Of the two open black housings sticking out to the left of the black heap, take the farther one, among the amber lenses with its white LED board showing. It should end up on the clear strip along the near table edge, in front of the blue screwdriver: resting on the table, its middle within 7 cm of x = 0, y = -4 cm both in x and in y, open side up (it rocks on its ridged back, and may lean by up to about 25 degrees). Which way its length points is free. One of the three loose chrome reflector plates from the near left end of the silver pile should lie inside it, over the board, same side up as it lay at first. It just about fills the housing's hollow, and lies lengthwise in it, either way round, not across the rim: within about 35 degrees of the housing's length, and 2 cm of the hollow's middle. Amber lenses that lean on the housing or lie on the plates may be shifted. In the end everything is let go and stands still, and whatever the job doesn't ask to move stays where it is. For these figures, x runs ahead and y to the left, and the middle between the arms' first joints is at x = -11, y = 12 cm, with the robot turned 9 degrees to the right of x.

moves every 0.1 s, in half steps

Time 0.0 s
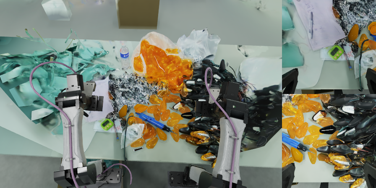C558 R577679336500589546600502495090 L439680343501589545600501495090

R499508506502504500500 L504508501
R496518514504510503500 L510516502496500499500
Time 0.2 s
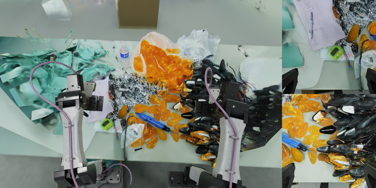C558 R577679336500589546600502495090 L439680343501589545600501495090

R493540531507522505492 L522538503492500501495
R489556547513534508492 L531552507488500502495
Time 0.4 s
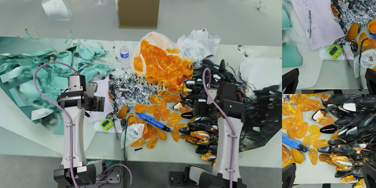C558 R576682336500589545600503492087 L440682343502590543600501494088

R493538543515532504495 L523544506489498502500
R498532550519536505492 L523548510489496502494
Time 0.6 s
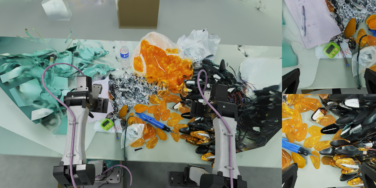C558 R574689339502590544599505486082 L444687344503592539600501492085

R501528559526542504493 L526556512488494502494
R499532555523538506500 L527560510488496502500
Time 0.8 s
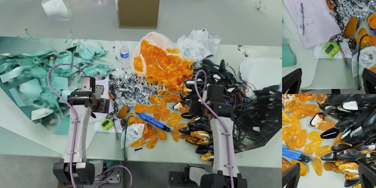C558 R573693342505588547597507477076 L447692344502593536600501492080

R497540556523542506493 L533568511486496502494
R500538565525546506493 L530568513485494504494
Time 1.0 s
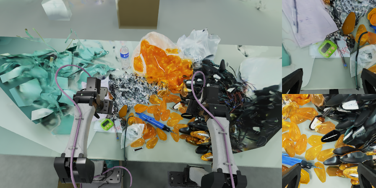C558 R572697345508587549595509469071 L450697345502595532600501492076

R498536561523542506500 L528558513487494504500
R500542563523544508493 L530564513485496504495
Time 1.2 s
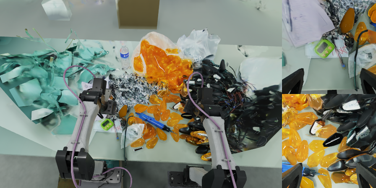C558 R571701349511585551591511461068 L453703346501596528600501491073

R500546565523546508493 L531568511485494504495
R501542559521542507495 L529562509485496504500
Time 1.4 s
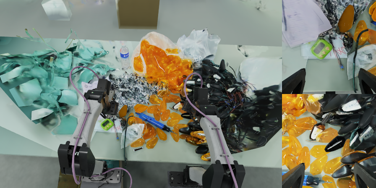C558 R570706352514584552587514453063 L456708347501597524600501491070

R498544561521544507492 L531566509485496504494
R500544563523546506493 L533568509485496504494
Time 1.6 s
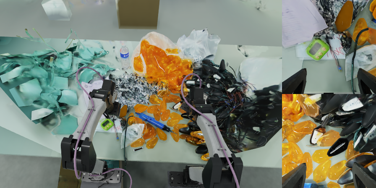C558 R570710356518583553583516446058 L459713348500598520600502491066

R499540557523542506500 L529562507485496504500
R499548557521544505493 L532568505483496503494
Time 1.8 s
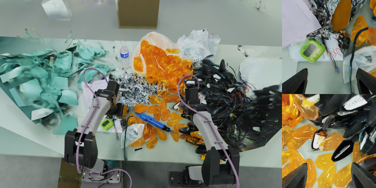C558 R569714359520582553579518441056 L461717348500599517600502491064

R501548559523546506493 L531570507483494503494
R499542555523542506500 L528564504485496504500
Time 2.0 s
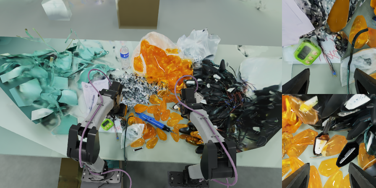C558 R568718362524581554573521435050 L464722349500599513600502491059

R504546551521544505495 L524566502483496503500
R510542550523544506495 L516560499485496504500
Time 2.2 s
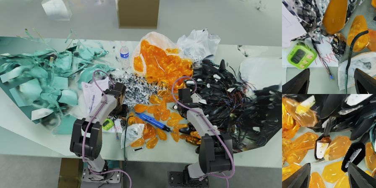C558 R567723366529580553565525428047 L467728350499600510600502491058

R510540550521542505500 L515558496485496504500
R510524538518530503500 L509542493489498504500
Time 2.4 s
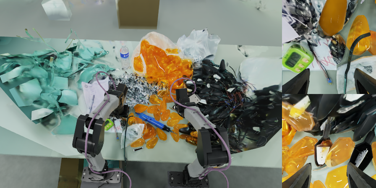C558 R568727368531579552559527424046 L468731351498600507600502492058

R511512532518526503500 L503534492489498502500
R513504532518524501500 L500528490491498503500
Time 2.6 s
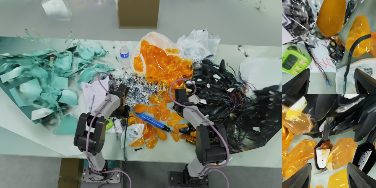C558 R568730370533579552555529421046 L469734351498600506600502492058

R515508533516522501500 L498532489489498502500
R513510530514520500500 L498532488489498502500
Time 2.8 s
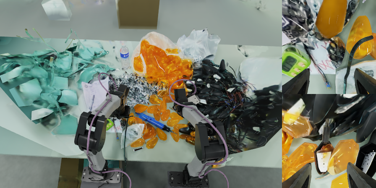C558 R569731371535578552551531420046 L469735351498600506600502492058

R512506528514518500500 L498528488489500502500
R512498526512516500500 L498522486489500502500
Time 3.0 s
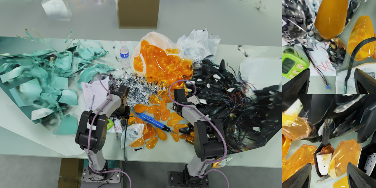C558 R569733373536577552548533418046 L469737352498600505600503492058

R514498525512514500500 L498522486489500502500
R517500523510514500500 L499522484489500502500
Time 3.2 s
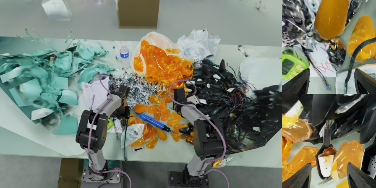C558 R569734374537577552546534418046 L469738352498600504600503492058

R515504521511514498500 L497522483489500502500
R513502518509512497500 L497518483489500502500
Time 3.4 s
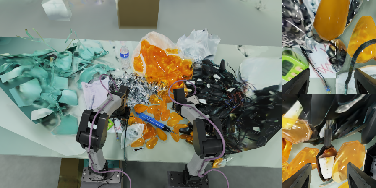C558 R569735374537577552544535417046 L469739352497600503600503492058

R512496514509510497500 L497514483489500502500
R510492514509508497500 L499512484492500501500
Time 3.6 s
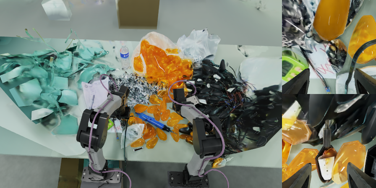C558 R569735375538576552543535417046 L469740352497600503600503492058

R510490512507508497500 L498510486492500501500
R510492512507506497500 L498510486492500501500
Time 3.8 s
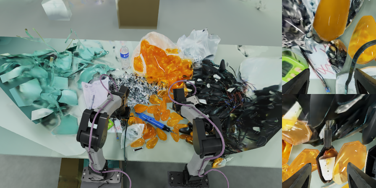C558 R569735375538576553543536417046 L469740352497600503600503492058

R511492510505506497500 L497508483491500503500
R509496507505504497500 L496508485491500503500
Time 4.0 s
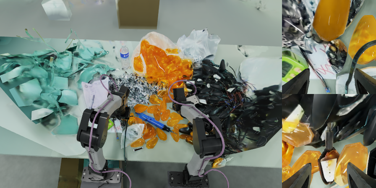C558 R570734376539575553542537417046 L469740351497600502600503492058

R507498505 L496504485494500501500
R506498503 L498504488
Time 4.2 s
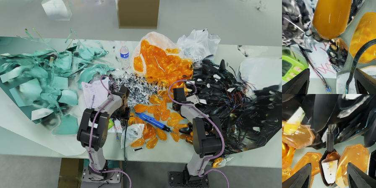C558 R570734376540574554542537417046 L468741350497600501600503492058

L499502492
hold
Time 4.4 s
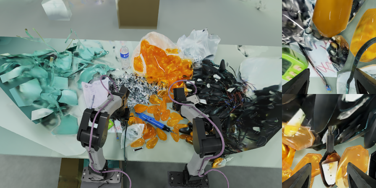C558 R571734376540574554542537417046 L468741350496600500600504492058

hold
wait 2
R505514505500500500495 L506512499
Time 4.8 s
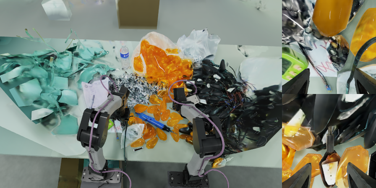C558 R571734376540574554542538417046 L468741350496600500600504492058

R512524512500502500495 L511526498500498500500
R519536519500502500490 L512540498
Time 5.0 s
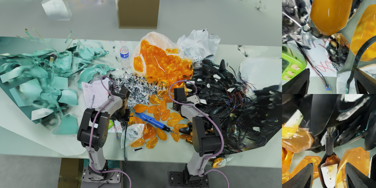C558 R572736377541574553541537417040 L469743348496600498600504492058

R519536523500500500490 L512544504
R514526525502498500490 L509542507
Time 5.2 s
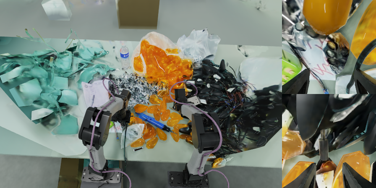C558 R575740378542575551539536415032 L469747347495600497600504492058

R506512525504496501490 L508530511506498499500
R502506525506496503493 L508524513507498497500
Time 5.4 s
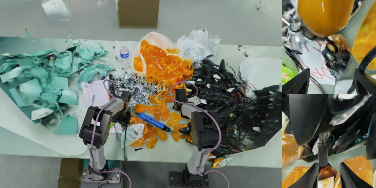C558 R576741379543574552539537415026 L469749347496600497600504492058

R499506522504494503500 L506522515506498499500
R499510518502494502500 L504522513
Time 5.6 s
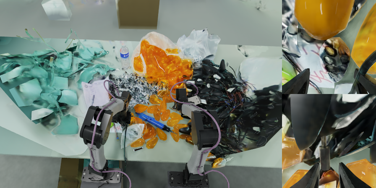C558 R577742381543573552538538416024 L470750348496600498600504492058

R497512516500494502500 L504524511
R496510514500494502500 L503520509
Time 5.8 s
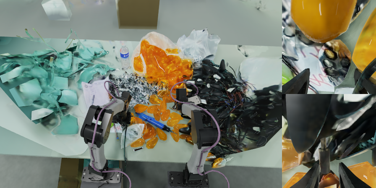C558 R577743381543573552538537416024 L470752348496600498600504493058

R496510514500494502500 L503518509
R496508514501494504500 L502516511
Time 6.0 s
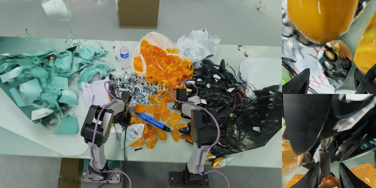C558 R577744382544573552538537416024 L470753347496600497600504493058

R494506511499494504500 L504514511
R493504509499492504500 L504510513
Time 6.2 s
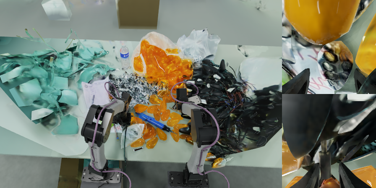C558 R578744383543573553538538416024 L470754347496600497600504493058

R491502507500492502495 L504506513504500499495
R491504505500492502495 L504506513504500499495
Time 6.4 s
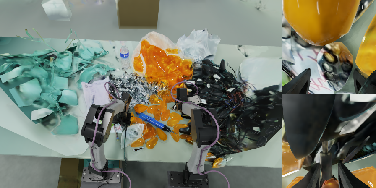C558 R578744383543573553538538416021 L470754347496600498600504493055

R491504503500494502490 L504504511504500499490
R492504501497494504490 L502504511504500499490
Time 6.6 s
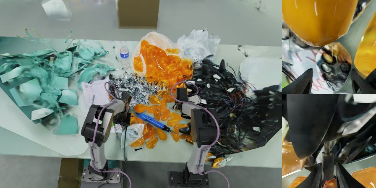C558 R578744383543573554539539416016 L470754348497600498600503493048

R492506499497494504491 L500504510504500501490
R494506499498496502492 L499504508504500501490
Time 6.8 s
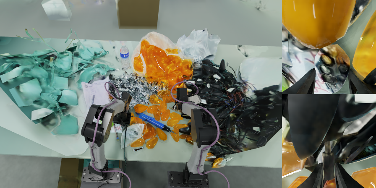C558 R578744383543573554539539417015 L471754348497600498600503493042

R494506497498496502495 L499504506502500500490
R494506497498496502495 L497504504502500502490
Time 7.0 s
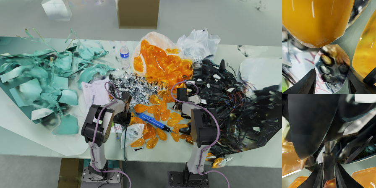C558 R578744383543573554539539417015 L471754348497600499600502493041

R494506497498496502505 L496504501502500502495
R494506497 L496502501500500502495
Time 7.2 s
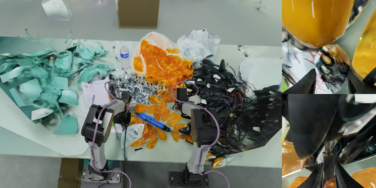C558 R578744383543573554539539417015 L471754348497600499600502493041

R494506497 L496502501500500502495
R494506497 L498502502500500502505
R494506497 L498504502
R496506497 L498502502
R496506497 L496502501
R496506497 L498502502
R494504497 L498502502
R494504497 L498502502
R494504499497502504500 L497498495
R494504499497506506500 L495492491
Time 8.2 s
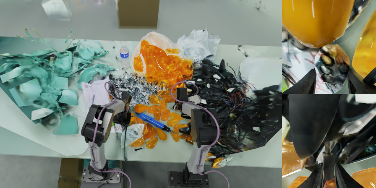C558 R577744383542573554539538417015 L471754348497600499600502493041

R491498503496516515500 L495482481
R489494506494526523500 L494472473
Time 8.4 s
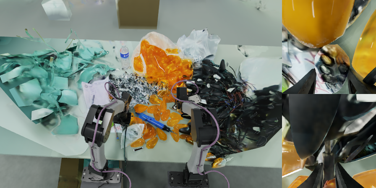C558 R577744384542575551537538415015 L471754348497600499600503493041

R483488505495526534500 L493452465
R477482502496524540500 L494434459
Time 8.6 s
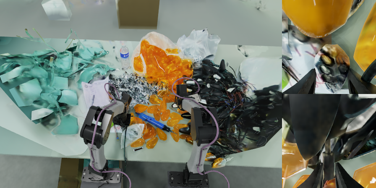C558 R576743385538579548529538413015 L470752346497600499600503493041

R462474498498518538500 L498410459502502500500
R451472488495514532500 L499400453
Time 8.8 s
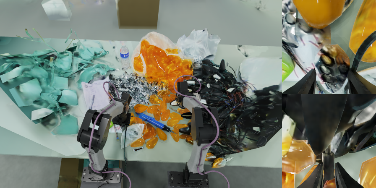C558 R573741386532583546523541412015 L471746344497600501600503492041

R460478482495512519500 L497424457
R454458481498510514500 L505438454496512501500
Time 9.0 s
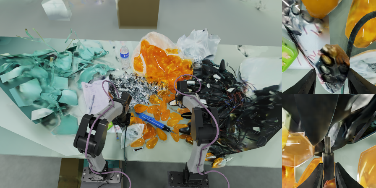C558 R570742384528586543520539410015 L471741341497600501600503491041

R446434485500508510500 L515446454496522501500
R451424492503508509500 L521450459496524499500
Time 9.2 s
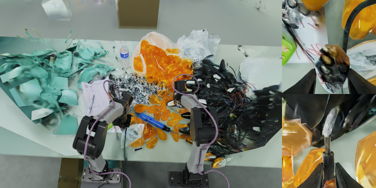C558 R566740383526587541519538409015 L473739338497600500599503487041

R461422467499510506500 L522454463498526500500
R474434437491512503500 L522462465498528498500
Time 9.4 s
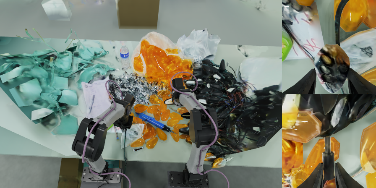C558 R563736384524587542518539410015 L474738337496600499598503483041

R481448414486512502500 L523466467500530498500
R485464400480510501500 L525466468501530496500
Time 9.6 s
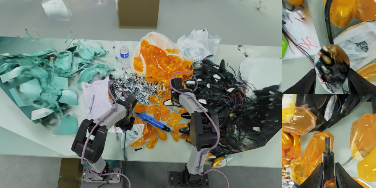C558 R560732378524589538517535408015 L477737335497600500597503474041

R491478389476510500500 L524468465500530498500
R494490382472510500500 L522472463498530498500
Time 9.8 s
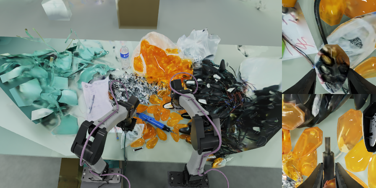C558 R559732371523592533516530406015 L479735333497600501595503468041

R497490404478510499500 L516476466498524498500
R497488406478510499500 L514476466496524497500
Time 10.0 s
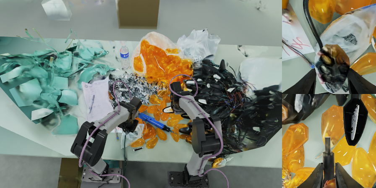C558 R559732365523593528515525404015 L481735332497600501593503463041

R497488402478510499500 L514476464496524497500
R496488388476510498500 L520476461496528497500
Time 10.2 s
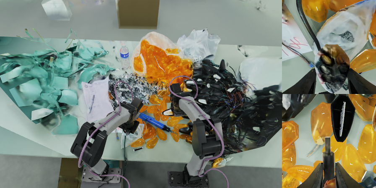C558 R558732358522595521514519403015 L483734330497600501590503457041

R499486405480508497500 L516476466498524498500
R499486407480508497500 L514476466498524498500
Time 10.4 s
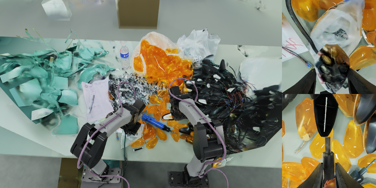C558 R557732353522596517514515402015 L484734329497600501588503453041

R499488403478508497500 L514476466496524497500
R498490388474510496500 L518476460496528497500
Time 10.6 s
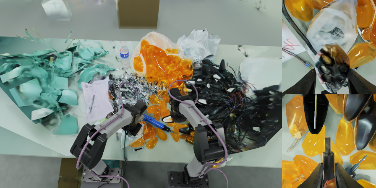C558 R557732349522597514513511402015 L486733327497600501586503449041

R499488403478508497500 L514476466496524497500
R501488403476510496500 L515474468498524498500
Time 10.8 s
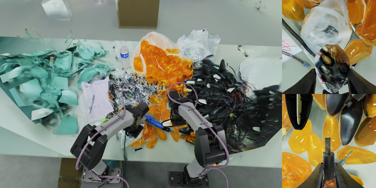C558 R555732341521597507513505401015 L488733325497600501582503442041

R502490397476510496500 L516474466499524496500
R500492383472508496500 L522472465499528496500
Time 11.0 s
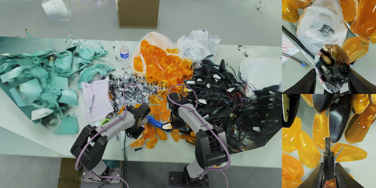C558 R555732335520598502512500401015 L489733323497600501578503438041

R502490399476508496500 L515474470499522496500
R504494401477508494500 L515474470497524495500
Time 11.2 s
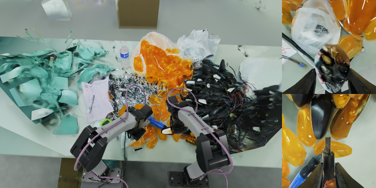C558 R554732329520598497512495401015 L491732322497600501575503434041

R504502399477508494500 L519472469497526495500
R506508388475508494500 L524470465497530495500
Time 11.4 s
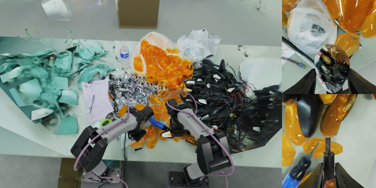C558 R553734323519598492512490401015 L492732320496600500571503429041

R509524394479508495500 L530466462497532493500
R513536407485508494500 L530464466499530494500
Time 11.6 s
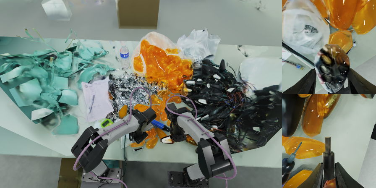C558 R553736316519597487511485402015 L494732317496600500565503424041

R511532429489508492500 L524466474499524492500
R510532451495508493500 L520466477499522492500
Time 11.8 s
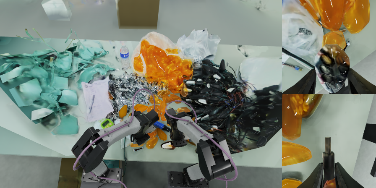C558 R554740311520597483511481402015 L496732316496600500561503421041

R507530467501506494500 L517466480499518492500
R511532467501506494500 L517466480499518492500
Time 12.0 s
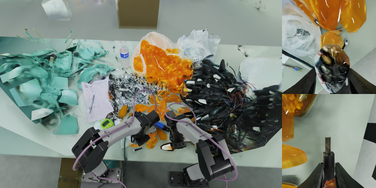C558 R554742309519597483510481402015 L497731315496600500559503419041

R511524471501504494500 L515468482499516492500
R509518479503506494500 L513468484497512493500
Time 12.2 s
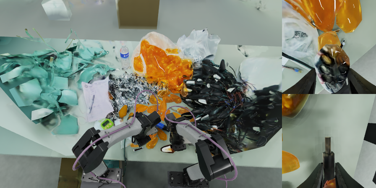C558 R554746307519597483510481402015 L498731314496600501555503417041

R509514483503504494500 L510468485497510493500
R509514483501504494500 L510468485497510493500
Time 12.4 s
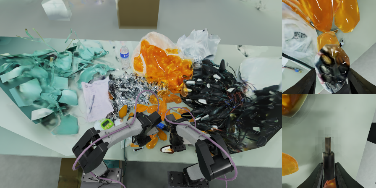C558 R554747307519597484510482402015 L499730314496600501554503416041

R509512481499504492500 L508472485497510493500
R511512482497504491500 L508474485497510493500
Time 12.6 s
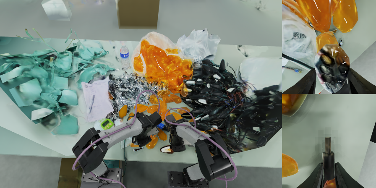C558 R553749307518597485510483402015 L499730313496600501553502415041

R511512480495504491500 L508474485497510493500
R513514480495504491500 L510474485497510493500
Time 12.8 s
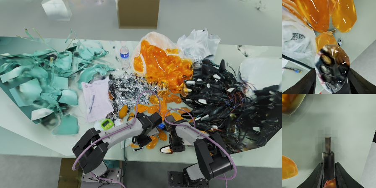C558 R553750307518597486510484402015 L499730313496600500552502414041

R513510480495504491500 L508474487499508494500
R513504480495504491500 L508474489499506494500
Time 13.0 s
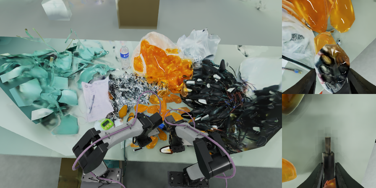C558 R553751307518597486510484402015 L500730313496600501551502414041

R514500478495504491500 L506474491497504493500
R514498478495504491500 L503474492497504493500
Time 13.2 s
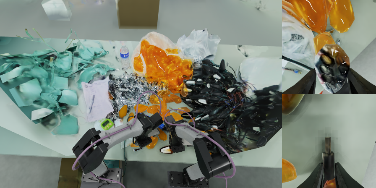C558 R553751307518597486510484402015 L500730313496600501550502414041

R514498478495504491500 L503474492497504493500
R514498478495504491500 L504474490499504494500
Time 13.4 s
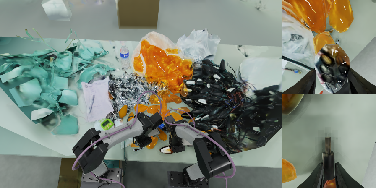C558 R553751307518597486510484402015 L500729312497600500550502413041

R514498478495504491500 L503476492499504494500
R513498480493502491500 L501482494
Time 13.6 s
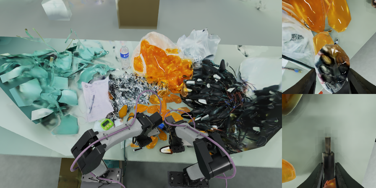C558 R553751307518597486508485402015 L500727312499600500549501413041

R513498480493502493500 L501492496
R513500482493500493500
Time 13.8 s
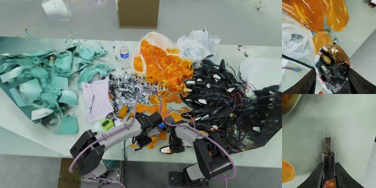C558 R553751307519597486508485401015 L500727312499600500549500413041

R513500482493500493500
R513500482493500495500
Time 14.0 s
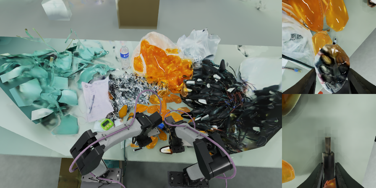C558 R553751307519597486507485401015 L500727311499600500549500413041

R513500484493498495500
R507500491496498497508
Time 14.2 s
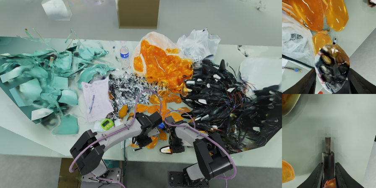C558 R553751307519597486507485401015 L500727311499600499549500413041

R500500500500500500500
R500500500500500500515
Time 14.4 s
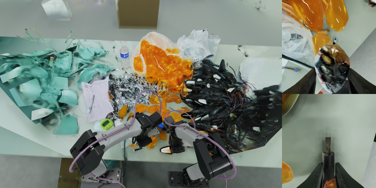C558 R553751307519597486507485401015 L500727311499600499549500413041

R500498502500500500515
R497496506502498500509
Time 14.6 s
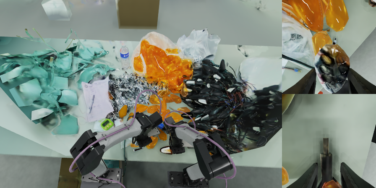C558 R554751306519597485507484402029 L500727311499600499549500413041

R496496510
R496496512
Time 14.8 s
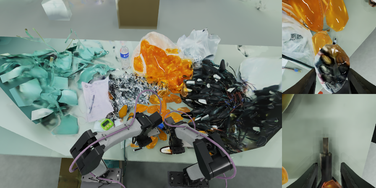C558 R554751305519597485507483402029 L500727311499600499549500413041

R498496512
R496496512
R496496512
R502484512 L504502501
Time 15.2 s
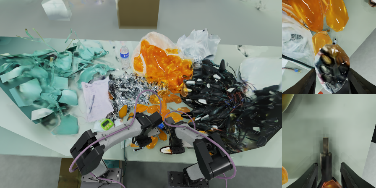C558 R553751306519597485507484402029 L500727311500600500549500413041

R508472515 L506504499500502500500
R521448520504496501500 L512504498500508500500
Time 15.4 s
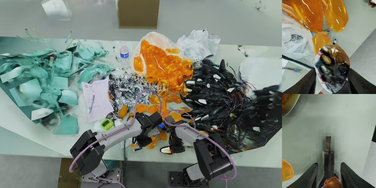C558 R554749307519597486507484401029 L501727311500600500548500412041

R533430519504494501500 L517506497500510500500
R532438513502494498500 L517506497500510502500
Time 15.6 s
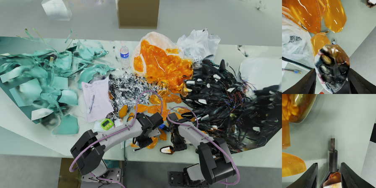C558 R556744310518598489507488401029 L502727311500600500546500411041

R539438510500488498507 L523508498500514502500
R545438509499482496507 L529506498500516500500
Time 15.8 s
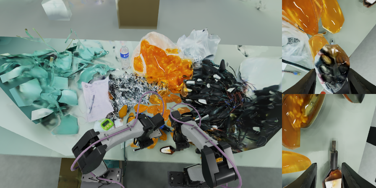C558 R558740311518598489509488401033 L503728310499600499544500410041

R546436515501482496500 L531506499500518500500
R549432522505476495500 L533506499500520500500
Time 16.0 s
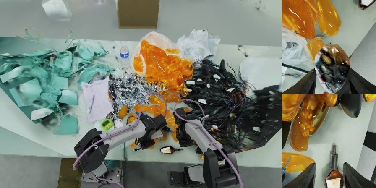C558 R561736312519598491510489401035 L504728310499600499541500409041

R553432523507472495500 L537508498500522500500
R559432526507470495500 L539508496500524498500
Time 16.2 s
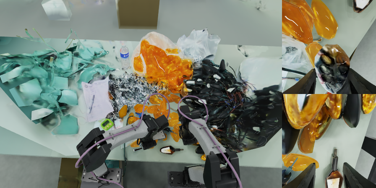C558 R566730314520598494516491402035 L507729309499600499535500406041

R560428530509468495507 L547512495500526498500
R560428532509466495507 L552514494500528498500
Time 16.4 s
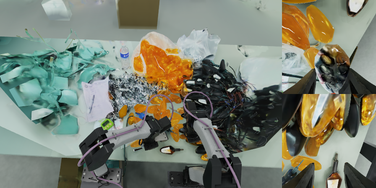C558 R570724317521598498521493402040 L510730309499600499529500404041

R558430531509466495500 L558516493500530498500
R554432531511466496500 L560520491500528500500
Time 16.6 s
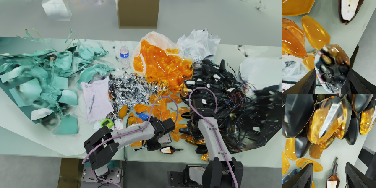C558 R575719319522598501527495404042 L515731308499600499521500402041

R548440530509468495500 L560522493500524500500
R540448527509472495500 L556522495500520498500
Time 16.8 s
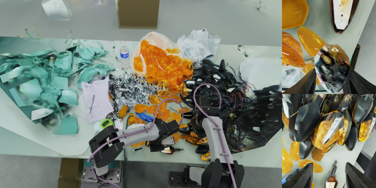C558 R579715321522597504533497406042 L519733307499600499515500401041

R529462521509478495500 L547522497500514498500
R520474517507484497500 L539518498500510498500
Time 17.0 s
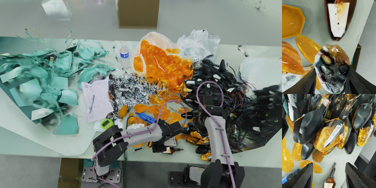C558 R581713322523597506537497407042 L522735306499600499512500401041

R512480514507488497500 L537516498500506498500
R512480516509490497500 L531514499
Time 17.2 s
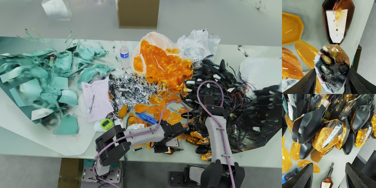C558 R581712321523597505539496408042 L524735306499600500511500401041

R512482516508494499500 L527512498
R510484516508496499500 L520510499500502500500
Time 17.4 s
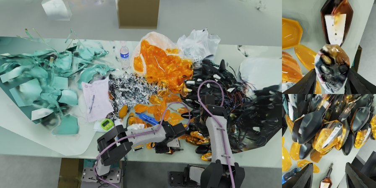C558 R582711321523597505540495409042 L526736306499600500510500400041

R507484517510496500500 L520510499
R503488517508496499500 L520512499
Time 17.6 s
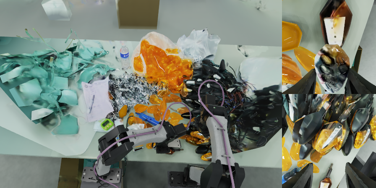C558 R582711321523597506541496409042 L527737306499600500509500400041

R503490517508498499500 L522514500
R504490515510498500500 L518512499
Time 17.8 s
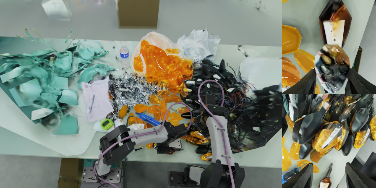C558 R582711321523597506541495409042 L528738306499600500508500400041

R503490517510498500500 L512508500
R504490515508500499500 L508504499
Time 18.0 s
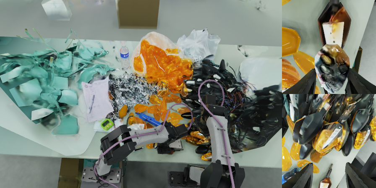C558 R582711322523597506542496409042 L529738306499600500508500400041

R502492514508500499500 L506504501
R500494510506500501500 L506504501
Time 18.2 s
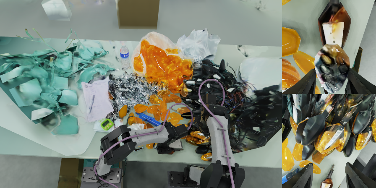C558 R583710323524597508542498409042 L529738306499600500508500400041

R499498506 L506504501
L506504501
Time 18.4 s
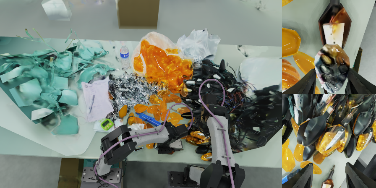C558 R583710323524597509542498409042 L529738306499600500508500400041

L504502499
hold
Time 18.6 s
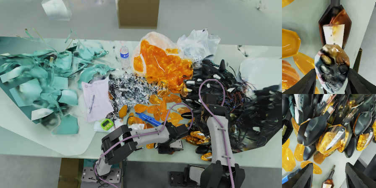C558 R583710323523597509542499409042 L529738306499600500509500400041

hold
hold
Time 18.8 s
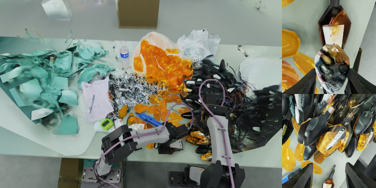C558 R583710323523597509542499409042 L530738306499600500509500400041

hold
L512508500
L524516500500502500500
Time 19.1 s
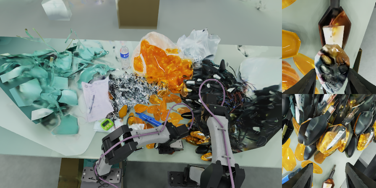C558 R583710323523597509542499409042 L531739306499600500509500400041

L535524499500504500500
L536526500
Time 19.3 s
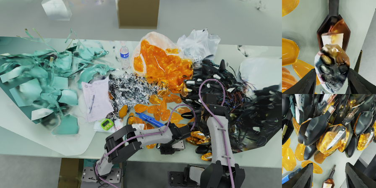C558 R583710323523597509542499409042 L533741306499600500508500400041

L533522499
L526514500500502500500
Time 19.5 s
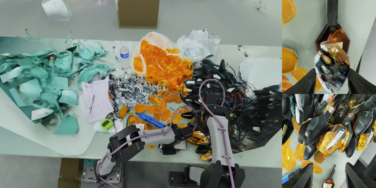C558 R583710323523597509542499409042 L536743306499600500507500400041

L518514501
L512514500
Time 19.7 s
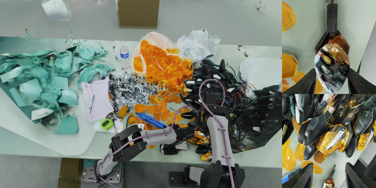C558 R583710323523597509542499409042 L538743306499600500507500400041

L506516499
L506518499
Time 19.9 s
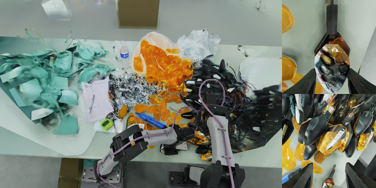C558 R583710323523597509542499409042 L538745306499600499507500400041

L506514499
L506514501
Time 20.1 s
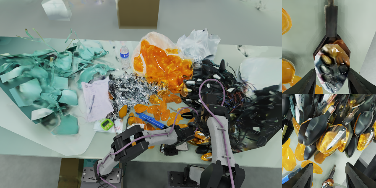C558 R583710323523597509542499409042 L538746306498600499507499400041

L504514501
L502512500
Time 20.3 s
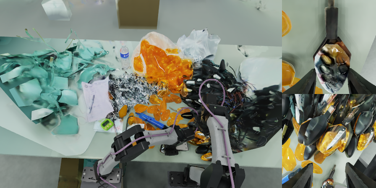C558 R583710323523597509542499409042 L539747306499600499507500400041

L500508500
L498506500
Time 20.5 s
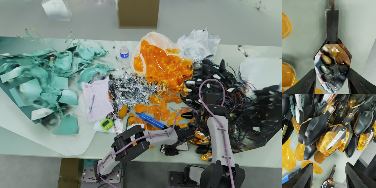C558 R583710323523597509542499409042 L539747306499600500507500400041

L496506499
L496506497
L496506497
L494506499
L494506497
L494504499
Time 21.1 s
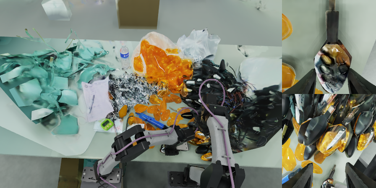C558 R583710323523597509542499409042 L539747306500600500507500400041

L494504497
L494504497
L494504497
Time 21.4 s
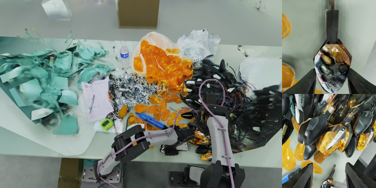C558 R583710323523597509542499409042 L539747306499600500507500400041

L496502499
hold
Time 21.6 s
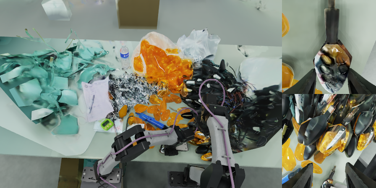C558 R583710323523597509542499409042 L539748306499600500507500400041

hold
hold
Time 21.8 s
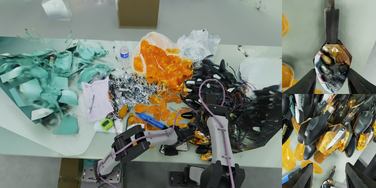C558 R583710323523597509542499409042 L539748306499600500507500400041

L500500500500502500515
L500500500500502500515
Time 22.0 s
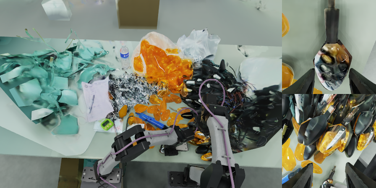C558 R583710323523597509542499409042 L539748306499600500507500400045

L500500500500502500510
hold
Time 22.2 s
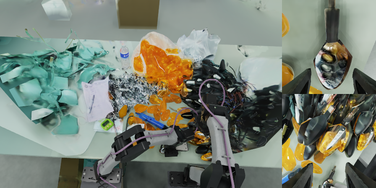C558 R583710323523597509542499409042 L539748306499600500507500400055

hold
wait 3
L500486500
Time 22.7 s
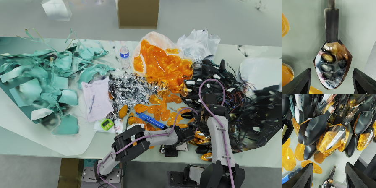C558 R583710323523597509542499409042 L539748306499600500506500400055

L498474500
L492444499
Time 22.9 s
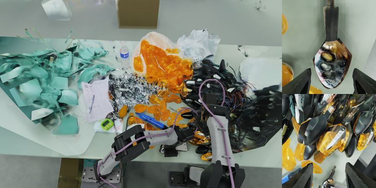C558 R583710323523597509542499409042 L538748305497600499506499400055

L488412500
L474380500
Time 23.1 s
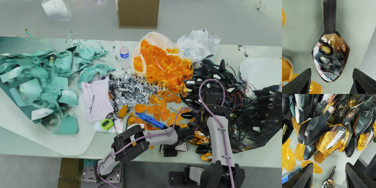C558 R583710323523597509542499409042 L537744305496600498506499400055

L460358498503500492500
L448364496503500492500
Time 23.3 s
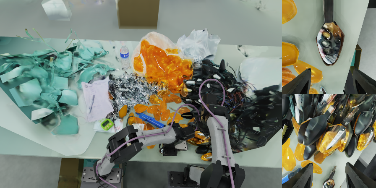C558 R583710323523597509542499409042 L534735304498600499505499400055

L442380495
L452414498
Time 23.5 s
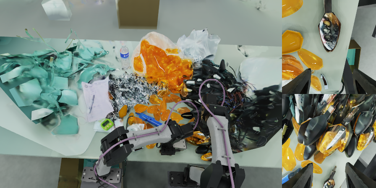C558 R583710323523597509542499409042 L531727303499600500505500400055

L462438500
L475458502
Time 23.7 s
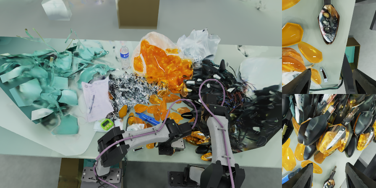C558 R583710323523597509542499409042 L528724303498600499504499400055

L487466506
L493468507
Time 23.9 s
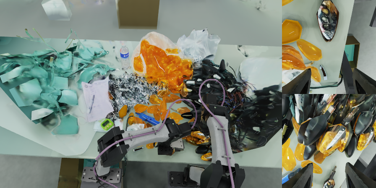C558 R583710323523597509542499409042 L527724303496600499504499400055

L497468508503498494500
L499468508503498494500
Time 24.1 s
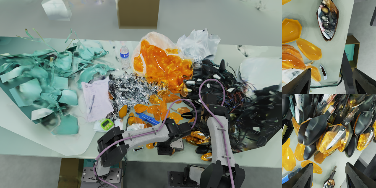C558 R583710323523597509542499409042 L527724303496600498504499400055

L501468508503498492500
L501470508503498492500
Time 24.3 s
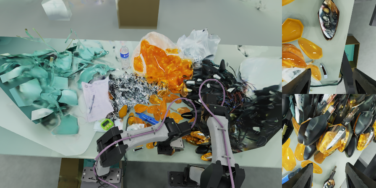C558 R583710323523597509542499409042 L527722303498600499505499400055

L501480506503498494500
L502492502
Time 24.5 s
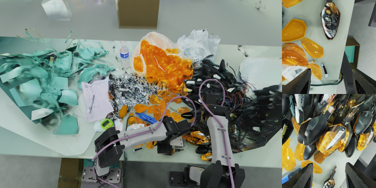C558 R583710323523597509542499409042 L527720304500600500505500400055

hold
L500504500
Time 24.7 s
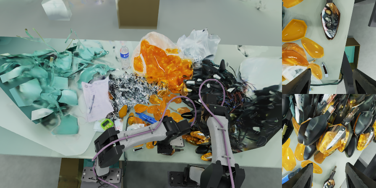C558 R583710323523597509542499409042 L527719304500600500505500400055

L500504500
L500504500
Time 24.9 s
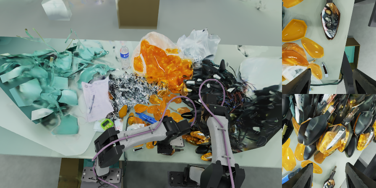C558 R583710323523597509542499409042 L527719304500600500505500400055

L500504500
L500504500
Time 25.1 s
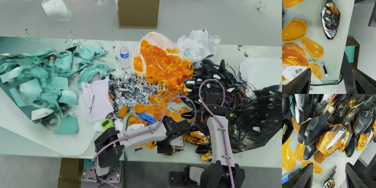C558 R583710323523597509542499409042 L527719304500600500505500400055

L500504500
L500504500
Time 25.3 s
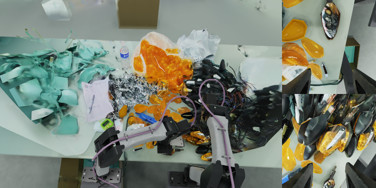C558 R583710323523597509542499409042 L527719304500600500505500400055

L500504500
L502504500
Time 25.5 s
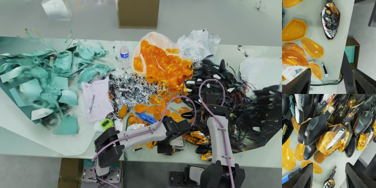C558 R583710323523597509542499409042 L527719304500600500505500400055

L500504500
L500504500
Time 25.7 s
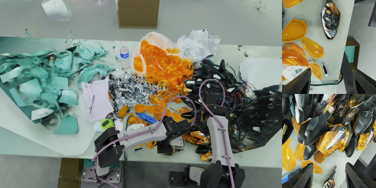C558 R583710323523597509542499409042 L527719304500600500505500400055

L500504500
L500504500
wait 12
done
